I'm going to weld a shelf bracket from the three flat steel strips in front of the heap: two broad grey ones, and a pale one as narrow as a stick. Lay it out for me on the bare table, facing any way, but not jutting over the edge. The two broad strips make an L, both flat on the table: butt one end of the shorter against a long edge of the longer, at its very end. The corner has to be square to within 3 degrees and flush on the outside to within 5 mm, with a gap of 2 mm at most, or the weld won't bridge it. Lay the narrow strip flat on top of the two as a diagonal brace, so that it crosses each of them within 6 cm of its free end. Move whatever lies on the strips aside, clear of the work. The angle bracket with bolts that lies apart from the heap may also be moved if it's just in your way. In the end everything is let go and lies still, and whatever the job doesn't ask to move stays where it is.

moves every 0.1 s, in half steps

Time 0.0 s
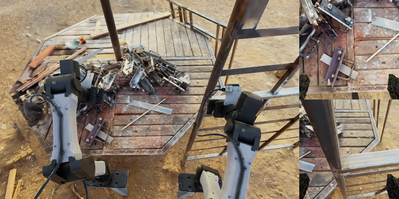C556 R577648346504553585600497497094 L438652350501589545600501497094

L498530496491506505491
L495560491483510511491
L495570490481514512495
L493570489482516517490
L489568493484518521490
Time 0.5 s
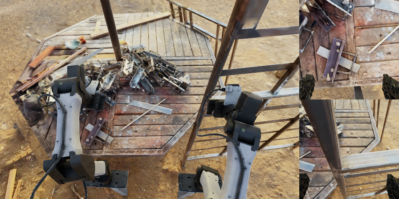C556 R577648346504553585600497497094 L438663348501594534600502492081

L489562493486516521494
L485562493486518523490
L485566493486518525490
L485564493486516523495
L485568493486516525490
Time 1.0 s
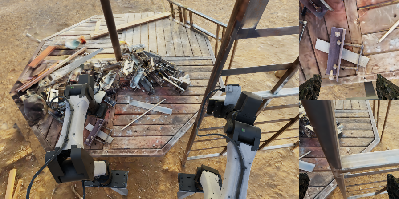C556 R577648346504553585600497497094 L438679345495598521598509481067

L482566496488514525490
L482566494486514525495
L484542499490510519500
L484534501492508517490
L484532501492508517490
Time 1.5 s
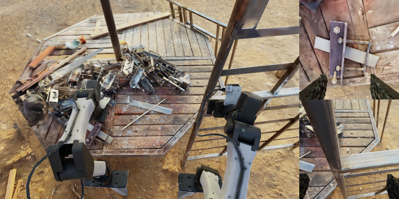C556 R577648346504553585600497497094 L436690344486598514595518473050

L486536495491508515495
L488532495491506515500
L488526495493506513500
L490522497493506511500
L490522495491504511500
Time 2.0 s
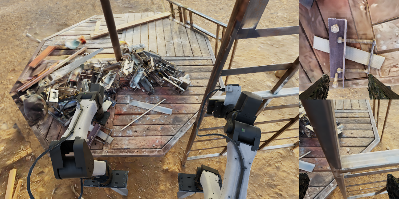C556 R577648346504553585600497497094 L435696343481598511593521470048

L491522493491504511500
L491522491491506511500
L491516491493504509500
L491510493493504509500
L492506495495504508500
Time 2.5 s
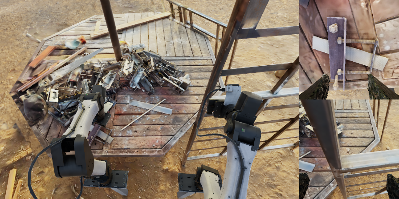C556 R577648346504553585600497497094 L435698343479597510592523468048

L493506493493504507500
L493504491493502505500
L495504491493502505500
L495504491493502505500
L497502494496502504500
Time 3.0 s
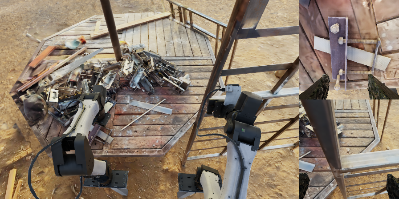C556 R577648346504553585600497497094 L435699344477597509591525467048

L497502494
L498502496
L500500496
hold
hold
L487524487500500500495
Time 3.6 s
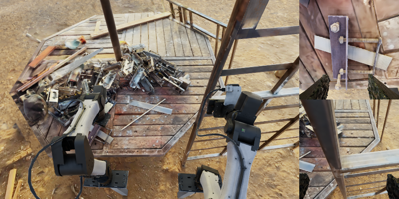C556 R577648346504553585600497497094 L434700343476597508591525466047

L474548474500502500495
L472550475
L474540500510500501500
L482532524516502499500
L487522529516502499500
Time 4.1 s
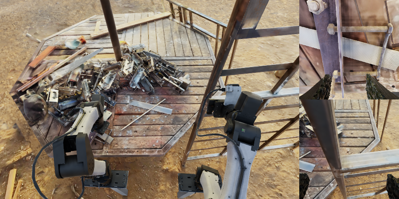C556 R577648346504553585600497497094 L431710337477597503590523464043

L488522525512500499500
L488524525510500499500
L490522519508500499500
L490522517508498499500
L492520517508498499500
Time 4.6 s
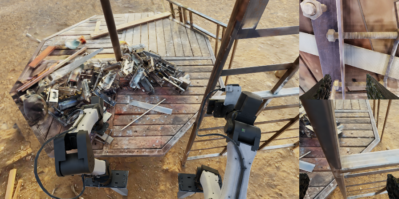C556 R577648346504553585600497497094 L429715338476597505590524464043

L492520517506498499500
L493516513506498499500
L493514513506498499500
L493514513506498499500
L493516513506498499500
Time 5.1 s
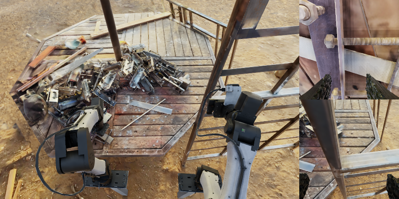C556 R577648346504553585600497497094 L428718339476597506590524464043

L491518513
L493512511
L495506512
L497502512
L497502510
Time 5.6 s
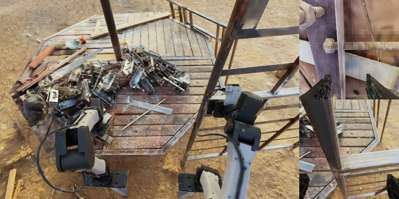C556 R577648346504553585600497497094 L428720339476597507590525464043

L497502508
L497502506
L500502504
hold
L504502502
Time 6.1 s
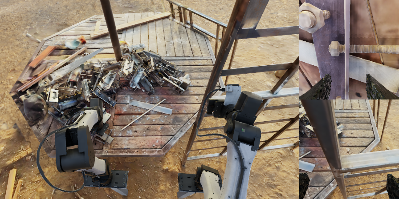C556 R577648346504553585600497497094 L427720340476597508590526466043

L504502500
hold
L502500500500500498460
L502500500500500498460
L502500500500500500480
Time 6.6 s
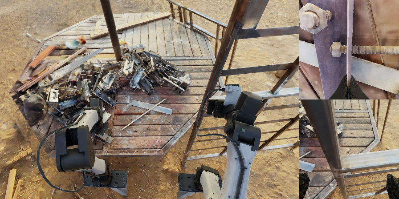C556 R577648346504553585600497497094 L427720340476597508590526466003

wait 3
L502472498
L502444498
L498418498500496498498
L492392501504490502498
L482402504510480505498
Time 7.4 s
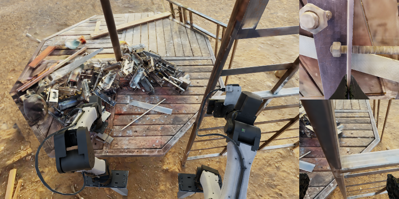C556 R577648346504553585600497497094 L428714340479598505591521466001

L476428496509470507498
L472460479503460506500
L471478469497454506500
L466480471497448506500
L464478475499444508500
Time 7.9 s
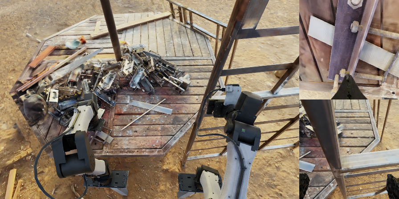C556 R577648346504553585600497497094 L425709337479598503597521487000

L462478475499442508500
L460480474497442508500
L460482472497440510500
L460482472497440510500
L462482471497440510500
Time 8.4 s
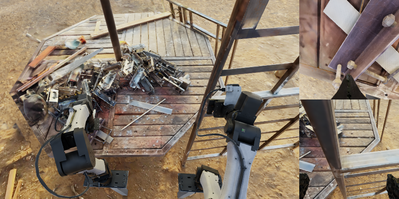C556 R577648346504553585600497497094 L420709334480598496596521520000

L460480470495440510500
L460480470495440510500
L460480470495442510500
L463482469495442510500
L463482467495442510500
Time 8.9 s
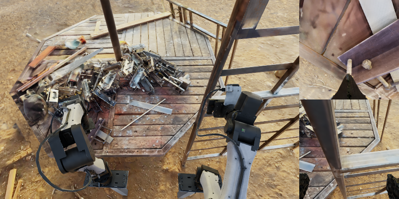C556 R577648346504553585600497497094 L415709329482598488583521551000

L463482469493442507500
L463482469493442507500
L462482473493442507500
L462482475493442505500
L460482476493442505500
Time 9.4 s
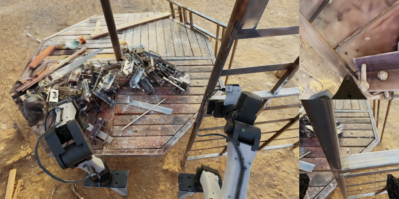C556 R577648346504553585600497497094 L408709326487597482561523576000

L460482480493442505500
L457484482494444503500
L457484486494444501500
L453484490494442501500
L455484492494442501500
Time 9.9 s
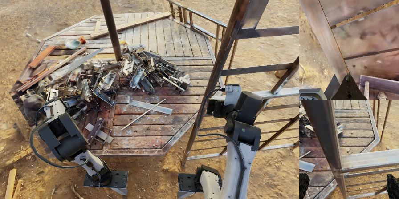C556 R577648346504553585600497497094 L399709325493597478531524592000

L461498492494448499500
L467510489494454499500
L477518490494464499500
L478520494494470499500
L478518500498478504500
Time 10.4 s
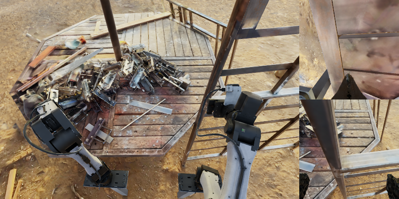C556 R577648346504553585600497497094 L394713324500597474511526596000

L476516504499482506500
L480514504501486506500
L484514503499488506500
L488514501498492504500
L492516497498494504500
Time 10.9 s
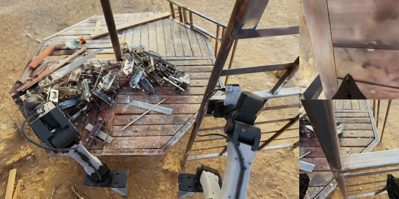C556 R577648346504553585600497497094 L392717326501597475504525597000

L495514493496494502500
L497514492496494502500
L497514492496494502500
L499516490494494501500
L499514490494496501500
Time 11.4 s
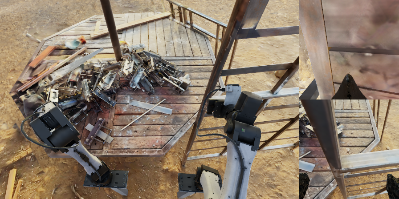C556 R577648346504553585600497497094 L391720326500597476504524597000

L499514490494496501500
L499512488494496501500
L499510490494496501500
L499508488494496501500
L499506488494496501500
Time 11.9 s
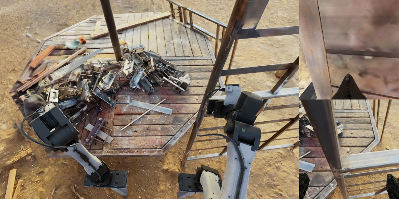C556 R577648346504553585600497497094 L391721326500597476504524597000

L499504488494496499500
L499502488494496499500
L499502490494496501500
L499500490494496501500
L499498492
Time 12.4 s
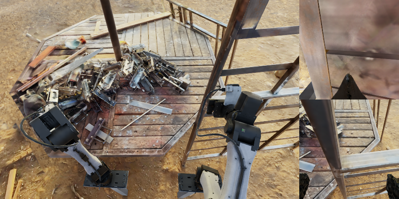C556 R577648346504553585600497497094 L391722326501597476502524597000

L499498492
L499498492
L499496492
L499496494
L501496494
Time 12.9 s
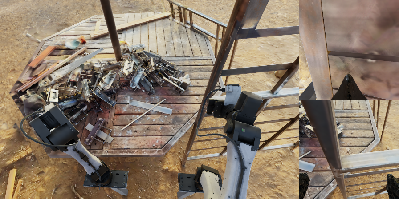C556 R577648346504553585600497497094 L391722325500597474501526597000

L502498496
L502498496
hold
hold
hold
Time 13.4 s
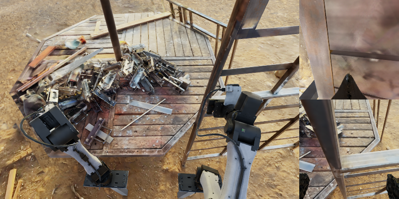C556 R577648346504553585600497497094 L391722325500596473502527596000

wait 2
L498476502
L498454502
L501414506502508500514
L507382509504516502506
L521398510506532503500
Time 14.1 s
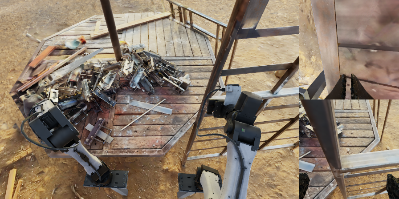C556 R577648346504553585600497497094 L391713325500596473503527596006

L535426509504546502500
L545460512502556500506
L545482512500560498506
L543490510500560498506
L539490512502560500500
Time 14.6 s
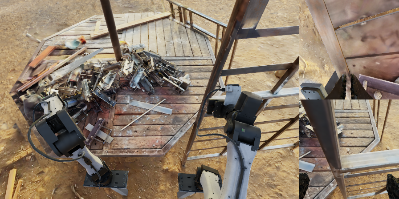C556 R577648346504553585600497497094 L399707327494596473533528590009

L534488519506562503505
L532488523508562505500
L530490529510562505505
L527492531512562505500
L527492533514562505505
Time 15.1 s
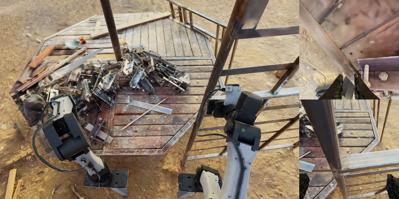C556 R577648346504553585600497497094 L407706328487596474563528573017

L527492533514562505500
L527492535514562505505
L527492537514562505500
L529494537514562505505
L529494539514562505500
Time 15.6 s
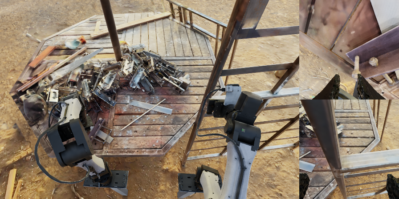C556 R577648346504553585600497497094 L413706330481596480583526549023

L531494539514562503505
L529492539516562503500
L531492539516562503505
L533492539516562503500
L534494541516562503505
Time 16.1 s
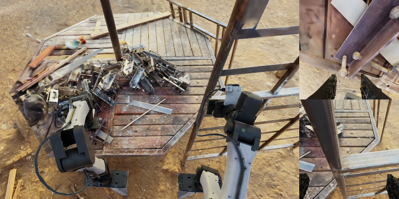C556 R577648346504553585600497497094 L421706332477597489596525514032

L535494539514562501500
L535494539514562501505
L536492541516562501500
L538492542516562499505
L540492542516562499500
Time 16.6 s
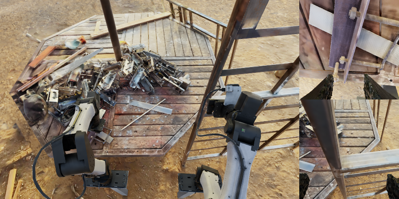C556 R577648346504553585600497497094 L427706335475597497595524480039

L527504539516546497500
L515516535516532497500
L505524533516518497500
L503526534518512496500
L501526536518510496500
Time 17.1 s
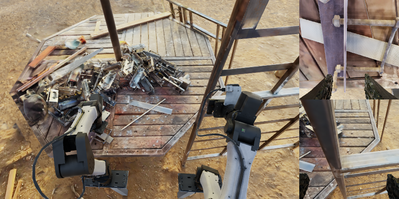C556 R577648346504553585600497497094 L429709336475597501591524467040

L499528536516508495500
L501530536516508495500
L501534536514506495500
L501534534514506495500
L501530536516506495500
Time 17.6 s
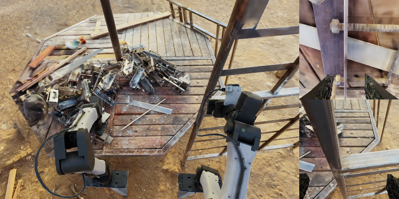C556 R577648346504553585600497497094 L427715336475597501591524466040

L501526534516506495500
L503522534516506495500
L503522534514506495500
L503522532514506495500
L503522530514506495500
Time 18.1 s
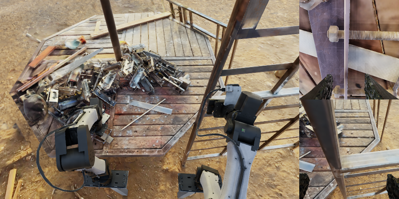C556 R577648346504553585600497497094 L426719337475597502591525466040

L503518528514506495500
L505512529514506495500
L507506529514506495500
L507504529514506495500
L508504527512506495500
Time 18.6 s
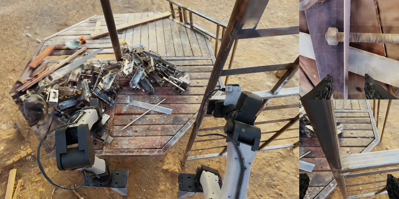C556 R577648346504553585600497497094 L426721338474597502591525466040

L508504525512506495500
L508504523510504495500
L506502519508504497500
L505500512506502499500
L503500506
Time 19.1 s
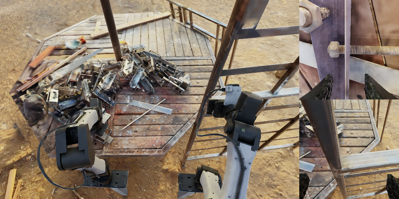C556 R577648346504553585600497497094 L426721340476597507590525465040

hold
hold
hold
L500498498500500500461
L498498500500500500461
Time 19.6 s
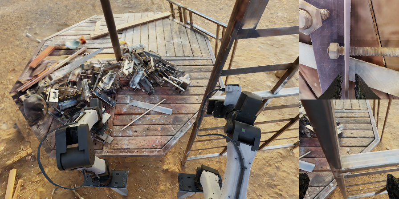C556 R577648346504553585600497497094 L426721340476597508590525465010

L498498498500500500483
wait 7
L502490502
L502482502
L502466502
L500452502
L498432504
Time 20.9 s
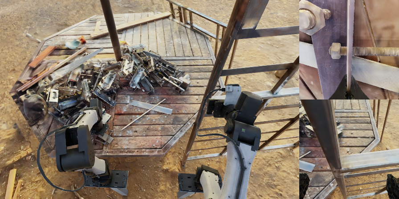C556 R577648346504553585600497497094 L428720339479598506591522464003

L491412513506498505498
L488422519507498507498
L489444515505498507498
L489466507503498506498
L490472505501498506498
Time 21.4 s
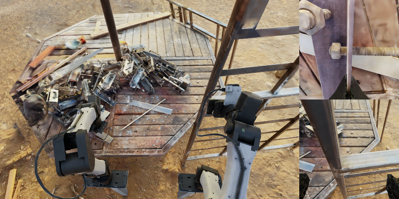C556 R577648346504553585600497497094 L428714340480598507591522464003

L489472511503498506498
L489472513505498507498
L489474515505498507498
L489480511505498507498
L490486505503498506498
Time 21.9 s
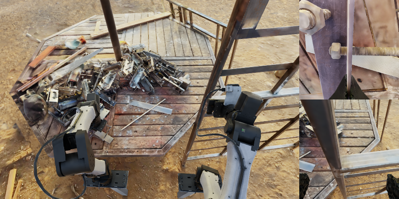C556 R577648346504553585600497497094 L427711341479597508591523465003

L492492501501498506498
L494496499
L496498502
L496500502
hold
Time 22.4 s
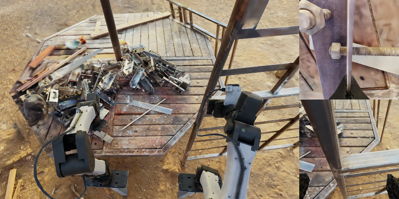C556 R577648346504553585600497497094 L426710340477597508590525465003

hold
hold
L498494500502492498498
L494490497502488500498
L491486493502480500498
L487484487500472500498
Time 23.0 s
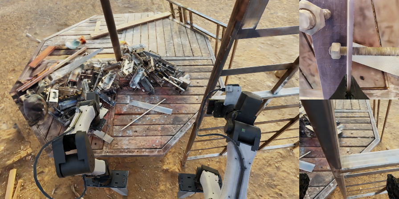C556 R577648346504553585600497497094 L426709341476597508592525470003

L482490480498464500498
L478494474498458500498
L477500470496452498498
L477504468496450498498
L477504468496446498498
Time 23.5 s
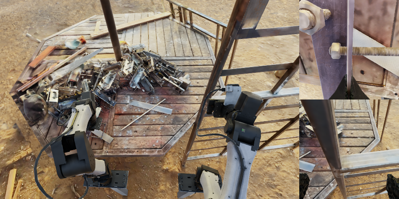C556 R577648346504553585600497497094 L422707338475597504597525493003

L477508468494446499498
L477510466494444499498
L477512466492444497498
L477514464490444497498
L477514464490444497498
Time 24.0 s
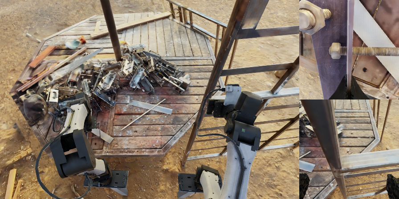C556 R577648346504553585600497497094 L417706334475597497592525529003

L479514462490446497498
L479514460488446495498
L479514460488444495498
L479516460488444495498
L483516460488444495498
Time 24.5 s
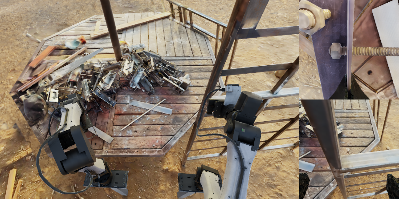C556 R577648346504553585600497497094 L412706330477597490579524556003

L483516460489446493498
L483514462489446493498
L481514464489446491498
L481516468489446489498
L480516472489446489498
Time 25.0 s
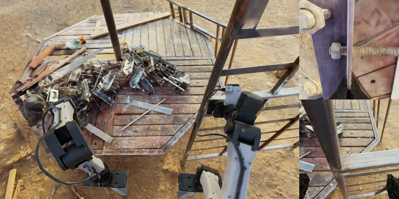C556 R577648346504553585600497497094 L404706327481597483552524582003

L478518476489446487498
L480518478489446485498
L476518480491446485498
L478518482491446485498
L483532482491452483498
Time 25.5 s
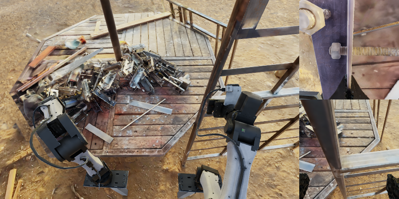C556 R577648346504553585600497497094 L395706326487597479525523594003

L491544485492456481498
L501554484490466481498
L505556486491472483498
L507550491493480485498
L505548494497484488498
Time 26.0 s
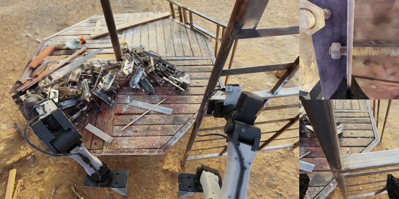C556 R577648346504553585600497497094 L390712326494597475505525597003

L509546495497488488498
L510548495497490488498
L517546491495494486498
L521546488495496486498
L524546484493496483498
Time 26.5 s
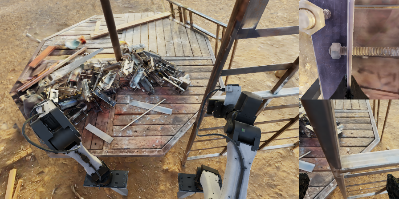C556 R577648346504553585600497497094 L388715327493597477501523597003

L526546482493496483498
L530550479491496483498
L532550477492498481498
L532550477490498481498
L530548479490498481498
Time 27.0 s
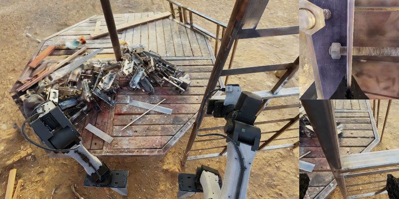C556 R577648346504553585600497497094 L388717328493597478501523597003

L530546477492498481498
L532544477491498483498
L532542477491498483498
L532538477491498483498
L530536477491498483498
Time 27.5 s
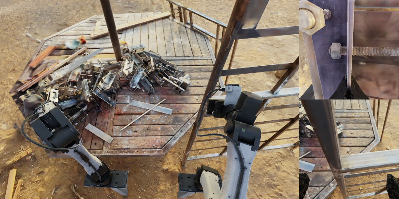C556 R577648346504553585600497497094 L387719328493597478500522597003

L532536477490498481498
L532536475490498481498
L530530477491498483498
L524518482493498487498
L519514486495500490498
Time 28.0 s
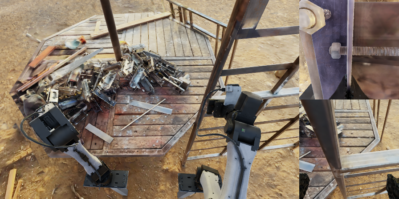C556 R577648346504553585600497497094 L389721327497597476501524597003

L519514488495500491498
L519512488495500491498
L513508493497500494498
L506506497
L506506497
L506506497
L506506497
L506506497
L506506497
L506506497
L506506497
L506506497
L506506499
L506506497498500496528
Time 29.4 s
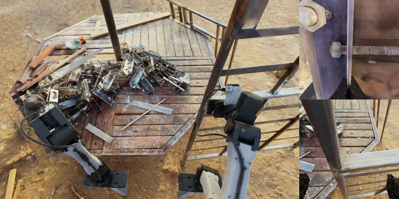C556 R577648346504553585600497497094 L391722325499597475501525597007

L506506497498500496528
L504502498498500498519
L495492506
L493490507
L493490507
L493462515
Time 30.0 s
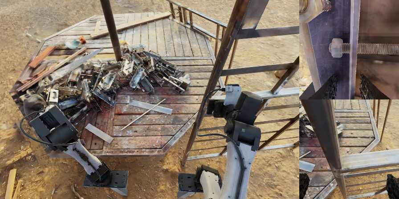C556 R577648346504553585600497497094 L392724324502596472502528596029

L494436522
L491406531
L497388532
L518404528505508507500
L534426519507516511500
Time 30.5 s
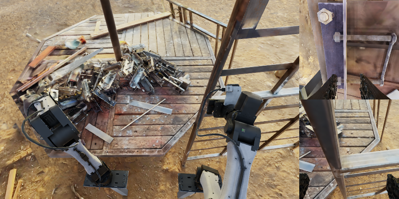C556 R577648346504553585600497497094 L390711329500596474501526596030

L547444514509520513508
L545456516513522517508
L539462514513522517508
L533466517514522519500
L526466522516522522506
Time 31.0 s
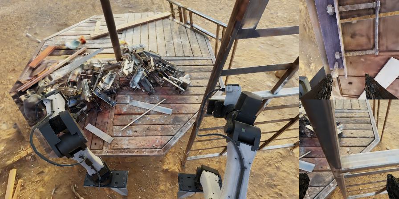C556 R577648346504553585600497497094 L402703332492598480514521597042

L524466526518524526500
L519474532520524526506
L515480533522524528500
L513486535524522528506
L513488537524522528500
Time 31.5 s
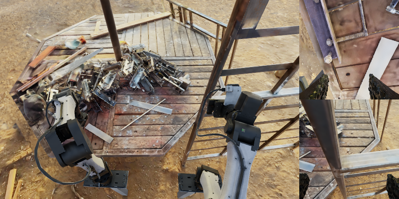C556 R577648346504553585600497497094 L410701334483598488528517595051

L512492541528522529506
L512500545530522529500
L512504545530520527506
L511506551532520527500
L509502553532518525509
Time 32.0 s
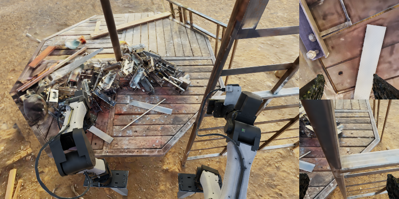C556 R577648346504553585600497497094 L418704336475597499541512591060

L506500551532516525507
L500494550532512523500
L496492546530508521500
L494488546528506519500
L496488544528506519500
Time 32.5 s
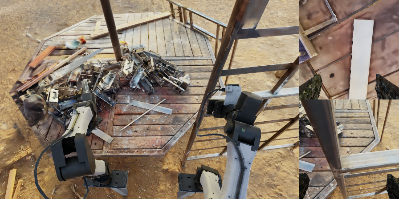C556 R577648346504553585600497497094 L422707338471596506547509588065

L496488542527506516500
L496488540527506516500
L492484539527504516500
L491482537525502514500
L487480535523502514500
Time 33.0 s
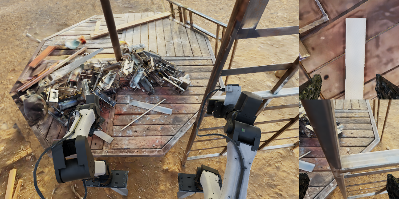C556 R577648346504553585600497497094 L424709340469594512551506586065

L485478533521500514500
L485480531519500512500
L487480529519500512500
L488482527517500510500
L492486521513500507500
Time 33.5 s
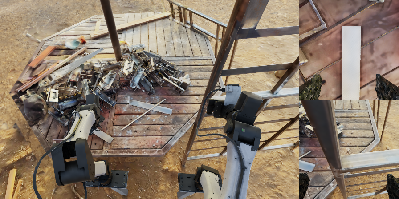C556 R577648346504553585600497497094 L423707343465592517551503586065

L495492516508500505500
L497498508
hold
hold
hold
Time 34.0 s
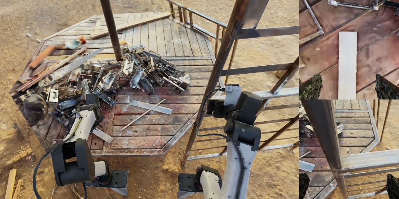C556 R577648346504553585600497497094 L422706344464591520551501586065

hold
L500532500
L498558500
L498572500
L495566508
L495540516
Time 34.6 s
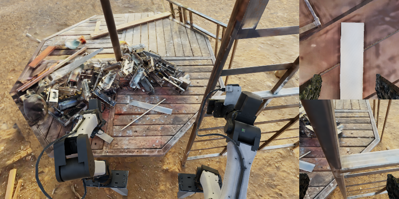C556 R577648346504553585600497497094 L423716342464592518551503586065

L494530518
L495528514
L497528506
L498528504
L496526504
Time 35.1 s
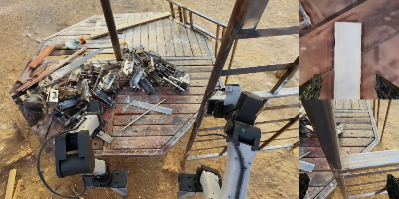C556 R577648346504553585600497497094 L422720344464591521551500586065

L496522502
L498524500
L498522500
L496526500
L496528500
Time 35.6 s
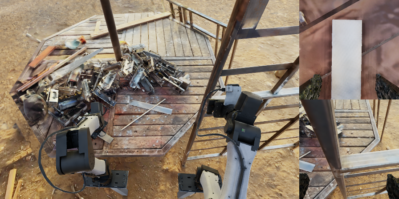C556 R577648346504553585600497497094 L422724344464591521551500586065

L496522500
L496514500
L496510498
L496512496
L496512496
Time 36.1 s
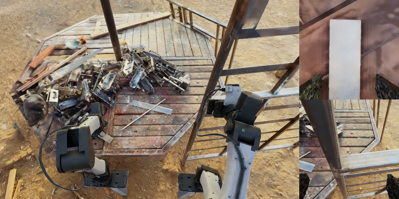C556 R577648346504553585600497497094 L422725345464591522551499586065

L497512494
L499510494
L499510494
L501510494
L501510492
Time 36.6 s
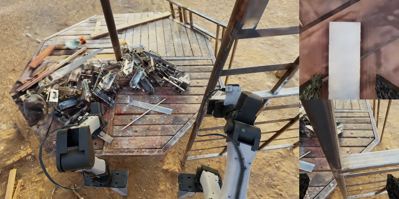C556 R577648346504553585600497497094 L422725345463590522551500586065

L503510492
L501510492
L503510492
L503506492
L503504492
L503504492494500497460
L503504492494500497460
L503504490494500497460
L505504490494500497465
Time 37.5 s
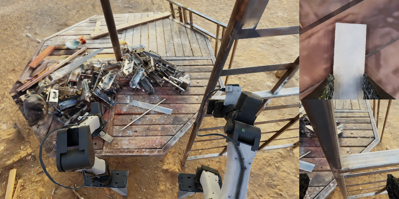C556 R577648346504553585600497497094 L422725346463590522551499586036

L505504490494500497465
L505504492496500498465
L505476492
L505448492
L519422494496506498490
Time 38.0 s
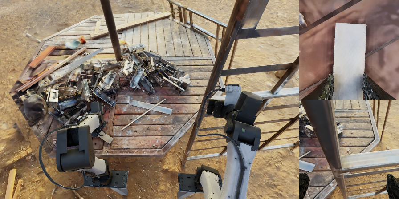C556 R577648346504553585600497497094 L422723344463591518551503586036

L532398505502512498490
L555410519510520499490
L574438523510526499490
L589464516508530499490
L591472516508530497490
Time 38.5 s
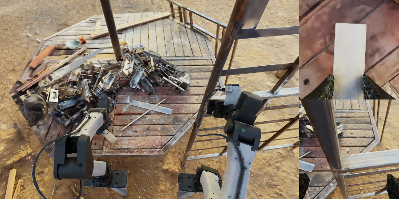C556 R577648346504553585600497497094 L434715344467592521565506576036

L571468518512522497490
L570468522514522497490
L578466525516522495490
L580466527516524495490
L584464528516524495490
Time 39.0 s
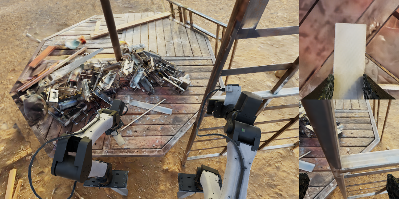C556 R577648346504553585600497497094 L448715344472593526579506561036

L586464530516524495490
L588464532516524495490
L590468532514526495490
L591470532512526495490
L590470532512526495490
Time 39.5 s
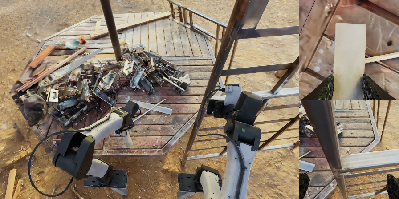C556 R577648346504553585600497497094 L464714346479593531590506543036

L593470532515526493490
L596470531515528493490
L595468533515528491490
L601466535515530491490
L605466536515532489490
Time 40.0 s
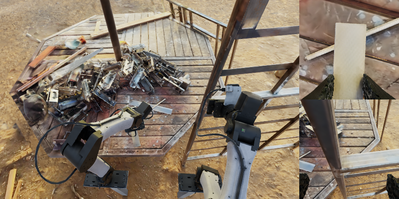C556 R577648346504553585600497497094 L479715347484593534596507526036

L605466536513532489490
L611468534513534487490
L617466535513536487490
L616468532513536485490
L620466531513536485490
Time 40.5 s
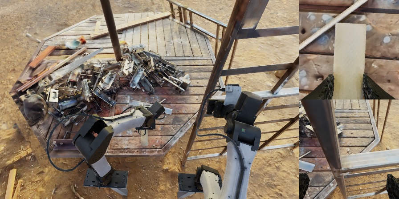C556 R577648346504553585600497497094 L494715349490593536599508507036

L620466531511536485490
L620466529511536485490
L616476528512534483490
L604486523512532483490
L592490522510526483490
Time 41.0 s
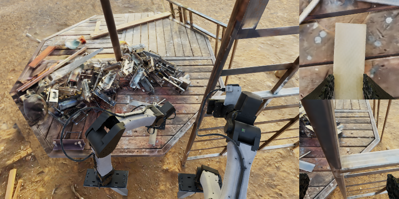C556 R577648346504553585600497497094 L509716351498593536599508487036

L584490522510524483490
L582484523512520481490
L578482525514518481490
L568474522514514481490
L564474522512512481490
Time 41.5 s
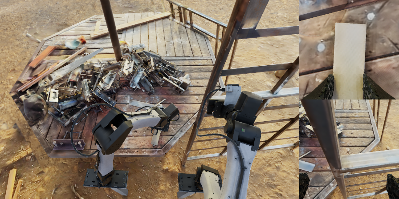C556 R577648346504553585600497497094 L515721351501594535597508477036

L560474521512510481490
L562478522512510481490
L559478519512508481490
L557474519512508481490
L555474517510508483490
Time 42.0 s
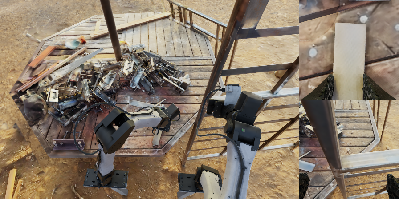C556 R577648346504553585600497497094 L517723352503593536597507475036

L551478517510506483490
L549482514510506483490
L547482512509506485490
L543480512507506485490
L541480510507506487490
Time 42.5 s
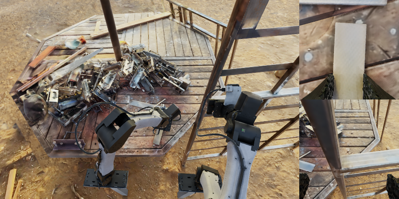C556 R577648346504553585600497497094 L518723353504593537597506475036

L539480510507506487490
L539480510507506487490
L539480510507506487490
L535480509507504487490
L529480511507502489490
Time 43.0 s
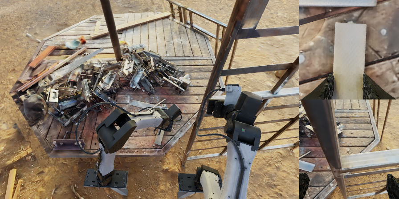C556 R577648346504553585600497497094 L521723353507593537596504473036

L521482512505500490490
L511486509505500494490
L506490505
L500494502
L498496500
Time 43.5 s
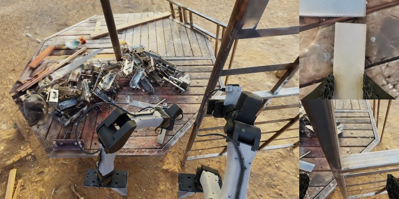C556 R577648346504553585600497497094 L523721354511591539596501472036

L498496500
L498496500
L498496500
L498496500
L498496500
L498496500
L498496500
L498496500
L500502500500496500490
L504506500500492500490
L504508500500492500490
L504512504500492500490
L499520508500492502490
L499520510500494502490
L499524510500494502490
L499528512500494502490
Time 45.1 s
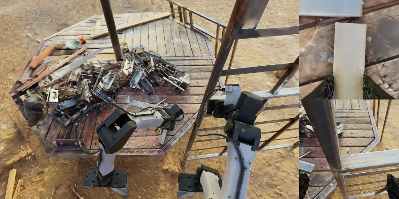C556 R577648346504553585600497497094 L525721354511591539596500473036

L499528510500494502490
L497526510500494502490
L495522508500494502490
L495522508500494504490
L493522507500494504490
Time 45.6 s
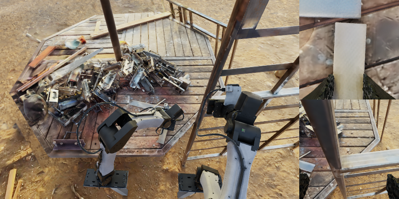C556 R577648346504553585600497497094 L525722354512591540596499473036

L493524507500494504490
L493520507500494504490
L495510506
L498504502
L498504500
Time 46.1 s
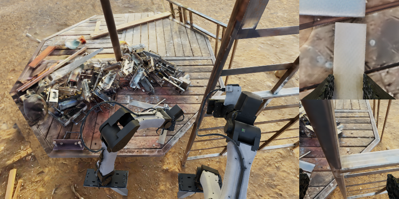C556 R577648346504553585600497497094 L525724355510591540597501475036

L498504500
L496502498
L496502498
L496502496
L496502496
L496502496
L496502498
L496502498
L498502502
L499502508
L501502512
L501502514
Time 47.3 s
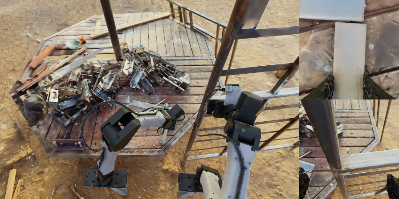C556 R577648346504553585600497497094 L526724356510591541597501476036

L499502512
L495502508
L495502506
L496502504
L496502504
L496502504
L496502504
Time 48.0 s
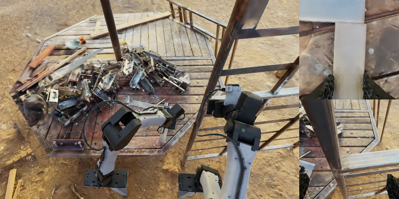C556 R577648346504553585600497497094 L526724357509591541597501476036

L496502502
L496502500
hold
hold
hold
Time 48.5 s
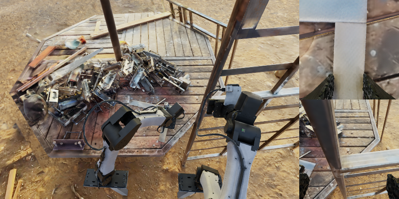C556 R577648346504553585600497497094 L525724358509591541597501476036

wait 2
L500500500498500500514
L502498502
L502498502498500500517
L504500500500502498505
L502502496
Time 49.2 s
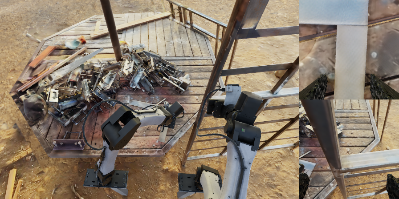C556 R577648346504553585600497497094 L525724358509591540597501476053

L502504496
L502502496
L502502496
L502498496
L500494496
L500472496
L500450496
L482424504494510501500
L467396515490520501500
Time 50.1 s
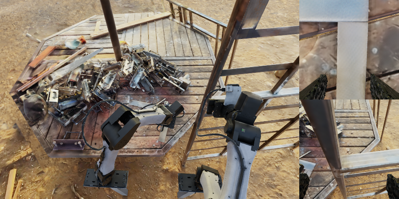C556 R577648346504553585600497497094 L524722358508593536596502473053

L446398523484530503496
L430414522480538504500
L425442511475546510494
L426458501471550513500
L430460500473554514500
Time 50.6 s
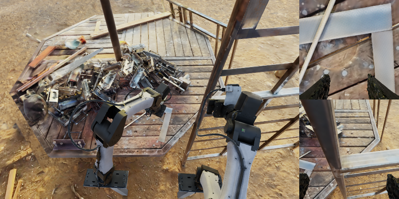C556 R577648346504553585600497497094 L511711366510596525591502458046

L432462502473554514500
L432476496471552515495
L439490491470546517495
L447496483472540518500
L466496477479530512500
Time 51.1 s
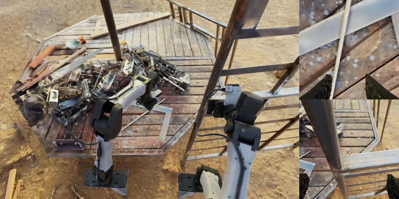C556 R577648346504553585600497497094 L498705371506599511576502435042

L472494479481526508500
L475492484483522509500
L475492492485518507500
L477494492487514507500
L477496488487514507500
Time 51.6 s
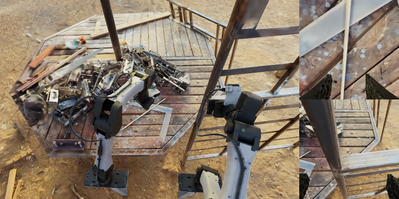C556 R577648346504553585600497497094 L494703372503600505568502427042

L479494488487512507500
L479494490487512507500
L479494490489510507500
L483496488489508507500
L487498487491504505500
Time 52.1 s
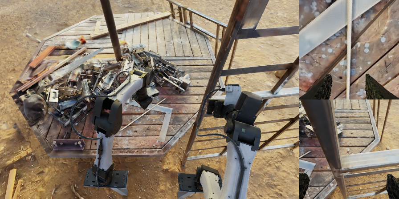C556 R577648346504553585600497497094 L492703372502600502564501423042

L491498487491502505500
L491498487494502503500
L493498489494500503500
L493498489494500503500
L493498491496500504500
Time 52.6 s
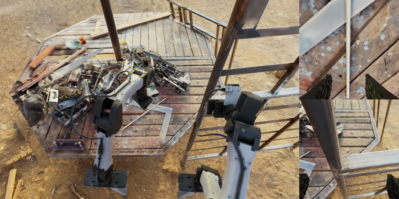C556 R577648346504553585600497497094 L491702372501600500563500422042

L495500493
L496500496
hold
hold
hold
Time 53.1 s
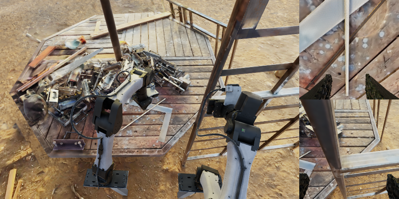C556 R577648346504553585600497497094 L491702371500600499563499422042

hold
L507526509
L513552515
L518576522
L520588524502498498500
L518570520
L515558515506498497500
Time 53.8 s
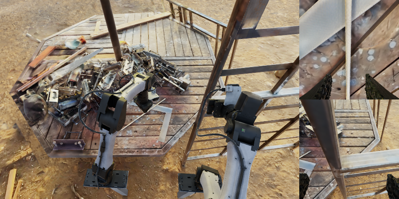C556 R577648346504553585600497497094 L491713372499600496563497422042

L513548513506498497500
L511542509506498497500
L511540507506498499500
L510540505
L510532505
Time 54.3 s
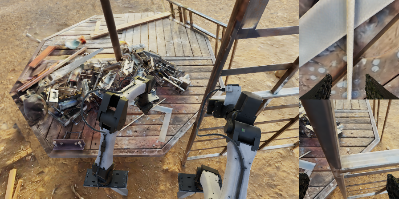C556 R577648346504553585600497497094 L492719373500600497563498422042

L508534505
L508532505
L506530503
L506530503
L506530503
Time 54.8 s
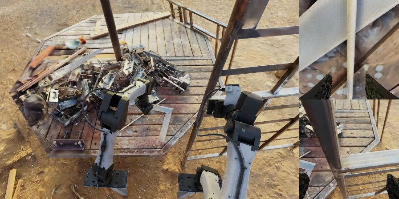C556 R577648346504553585600497497094 L492722374500600498563498422042

L506532503
L504534500
L504528500
L504522500
L506518503
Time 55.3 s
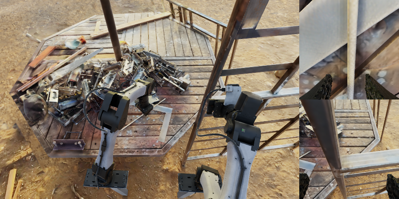C556 R577648346504553585600497497094 L492724374500600498563498422042

L506518501
L504518500
L504518500
L502514500
L502512500
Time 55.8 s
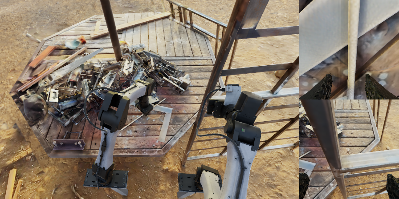C556 R577648346504553585600497497094 L492725374500600498563499423041

L502512500
L500512498
L500512498
L500512498
L500512498
L500512498
L500512498
L500512498
L500512498
L500508498500500500492
L500502498500500500492
L502502496498500500463
L504502496498500498466
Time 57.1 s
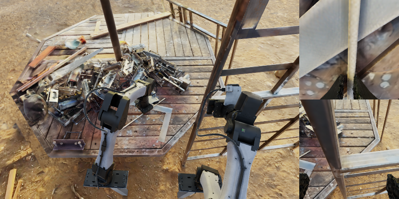C556 R577648346504553585600497497094 L492725375499600500564500423010

L504502496498500498487
L504502496498500498494
L504502496498500498494
L504502496498500498494
L504498496
L502492496
L502464496
L502436496
L499408492498494500494
L495386488500488498494
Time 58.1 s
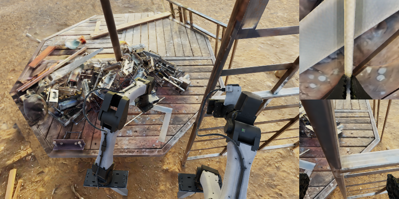C556 R577648346504553585600497497094 L492721375498600498564500424007

L484404474500478498494
L475420462502472498494
L470434455502464496494
L464448449502458498494
L462456452502450498494
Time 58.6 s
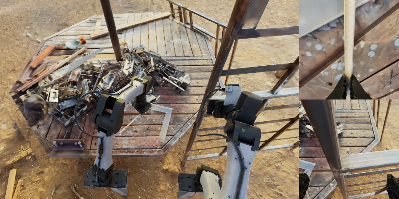C556 R577648346504553585600497497094 L488715367497600495577499436007

L462460456504446496494
L467458465508444497494
L472458471510442495494
L483460482512440495494
L489462487512440495494
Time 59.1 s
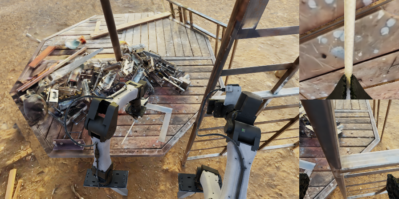C556 R577648346504553585600497497094 L481714358496600492593501464007

L500466496512440495494
L506466501512440495494
L517466510513440493494
L525466512513440493494
L535466517511440493494
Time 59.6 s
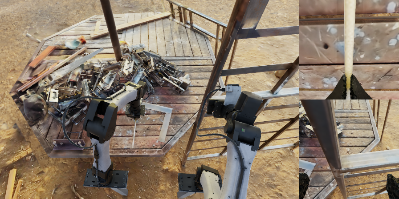C556 R577648346504553585600497497094 L481714357496600493600504499007

L544466524511440493494
L553466533511440493494
L555472533507440495494
L554480529502440496494
L552480525500440498494
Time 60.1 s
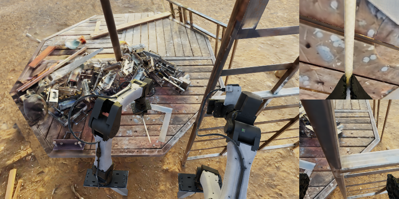C556 R577648346504553585600497497094 L490713363499600498594502533007

L543490518500446498494
L537502511498450498494
L522500502498466498494
L521502508500472498494
L523500514504478496494
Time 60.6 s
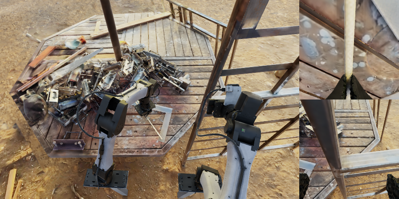C556 R577648346504553585600497497094 L495717364498600495584504553007

L523496516505484494494
L522498518507488495494
L522496518507490495494
L521496516507492495494
L519498514507496495494
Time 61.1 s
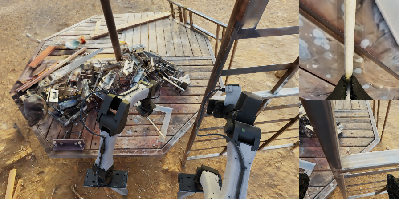C556 R577648346504553585600497497094 L496720365499600494580505560007

L517500512507498495494
L515498509505498494494
L512502505
L510506501
L508504499
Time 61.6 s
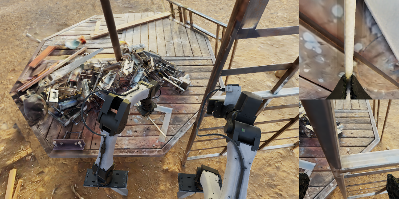C556 R577648346504553585600497497094 L497722367500600497579502561007

L508500497
L506496497
L508494499
L506494499
L508492499
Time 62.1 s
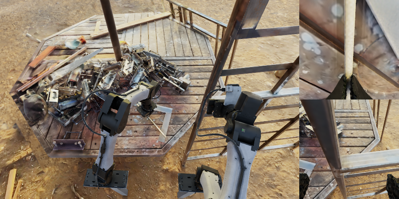C556 R577648346504553585600497497094 L497722367500600497579502561007

L506492499
L506494499
L504494500
L502494502
L500494502
L500494502
L500494502
L500494502
L500494502
L500494502
L500494502
L500494502
L498498500
L496500496
L496504496
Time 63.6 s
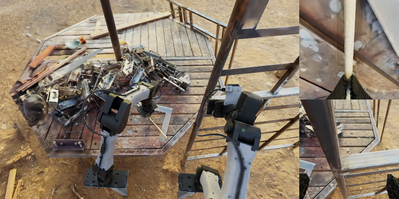C556 R577648346504553585600497497094 L498723366501600496579502561007

L496508496
L498508498
L500508500
L500508500
L498508500
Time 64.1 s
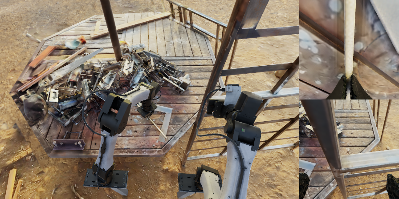C556 R577648346504553585600497497094 L498723366501600496579501561007

L498508498502502500522
L498506498500502500522
L498506498500502500517
L496506498
L498506498
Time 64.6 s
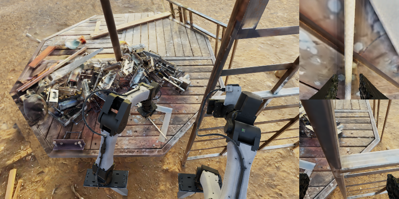C556 R577648346504553585600497497094 L498724366501600497579501561028

L496506498
L498502498
hold
hold
hold
L500478500
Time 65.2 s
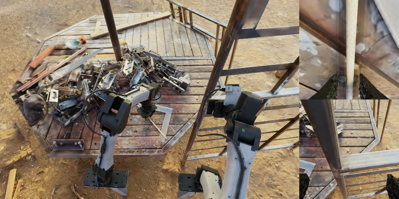C556 R577648346504553585600497497094 L498725366501600496579501561028

L500458500
L498418500506500505505
L498380502509500507505
L498354502519500516515
L492350497526498524512
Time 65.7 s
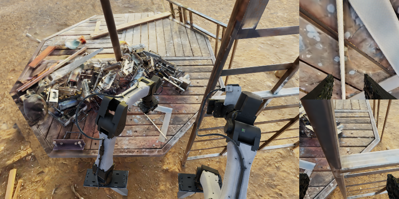C556 R577648346504553585600497497094 L500709368502600504580496559041

L481368490529496533520
L473382488531492539514
L466390493532490541520
L466388501536490541513
L466416501527490533507
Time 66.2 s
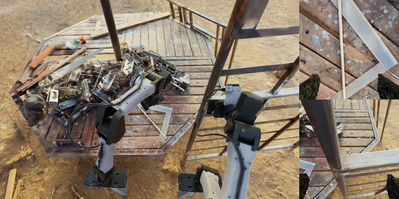C556 R577648346504553585600497497094 L502689367486596523582498557070

L466442501520490524500
L466466501511490517500
L472476501509490513500
L478478504507492509500
L482478504507492509500
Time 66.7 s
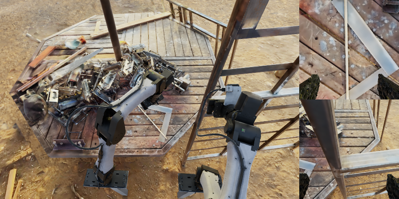C556 R577648346504553585600497497094 L499686367479594527581501559070

L486478503505494507500
L490484503506496505500
L494496499
hold
hold
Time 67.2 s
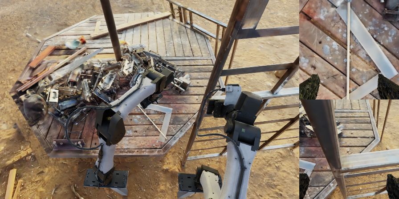C556 R577648346504553585600497497094 L497683367476593529579501561070

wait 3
L502502498
L502504498
L502504498
L500504498
L500504498
L500504500
hold
hold
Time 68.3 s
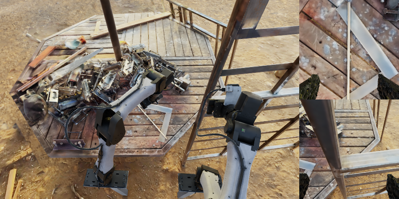C556 R577648346504553585600497497094 L497683367476593529579501561070

hold
hold
hold
hold
hold
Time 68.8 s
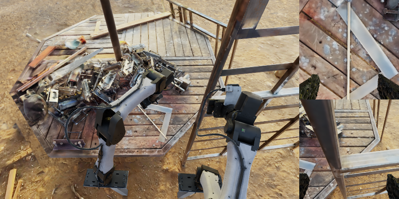C556 R577648346504553585600497497094 L497683367476593529579501561070

hold
hold
hold
hold
hold
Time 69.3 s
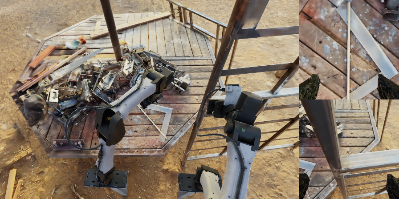C556 R577648346504553585600497497094 L497683367476593529579501561070

done
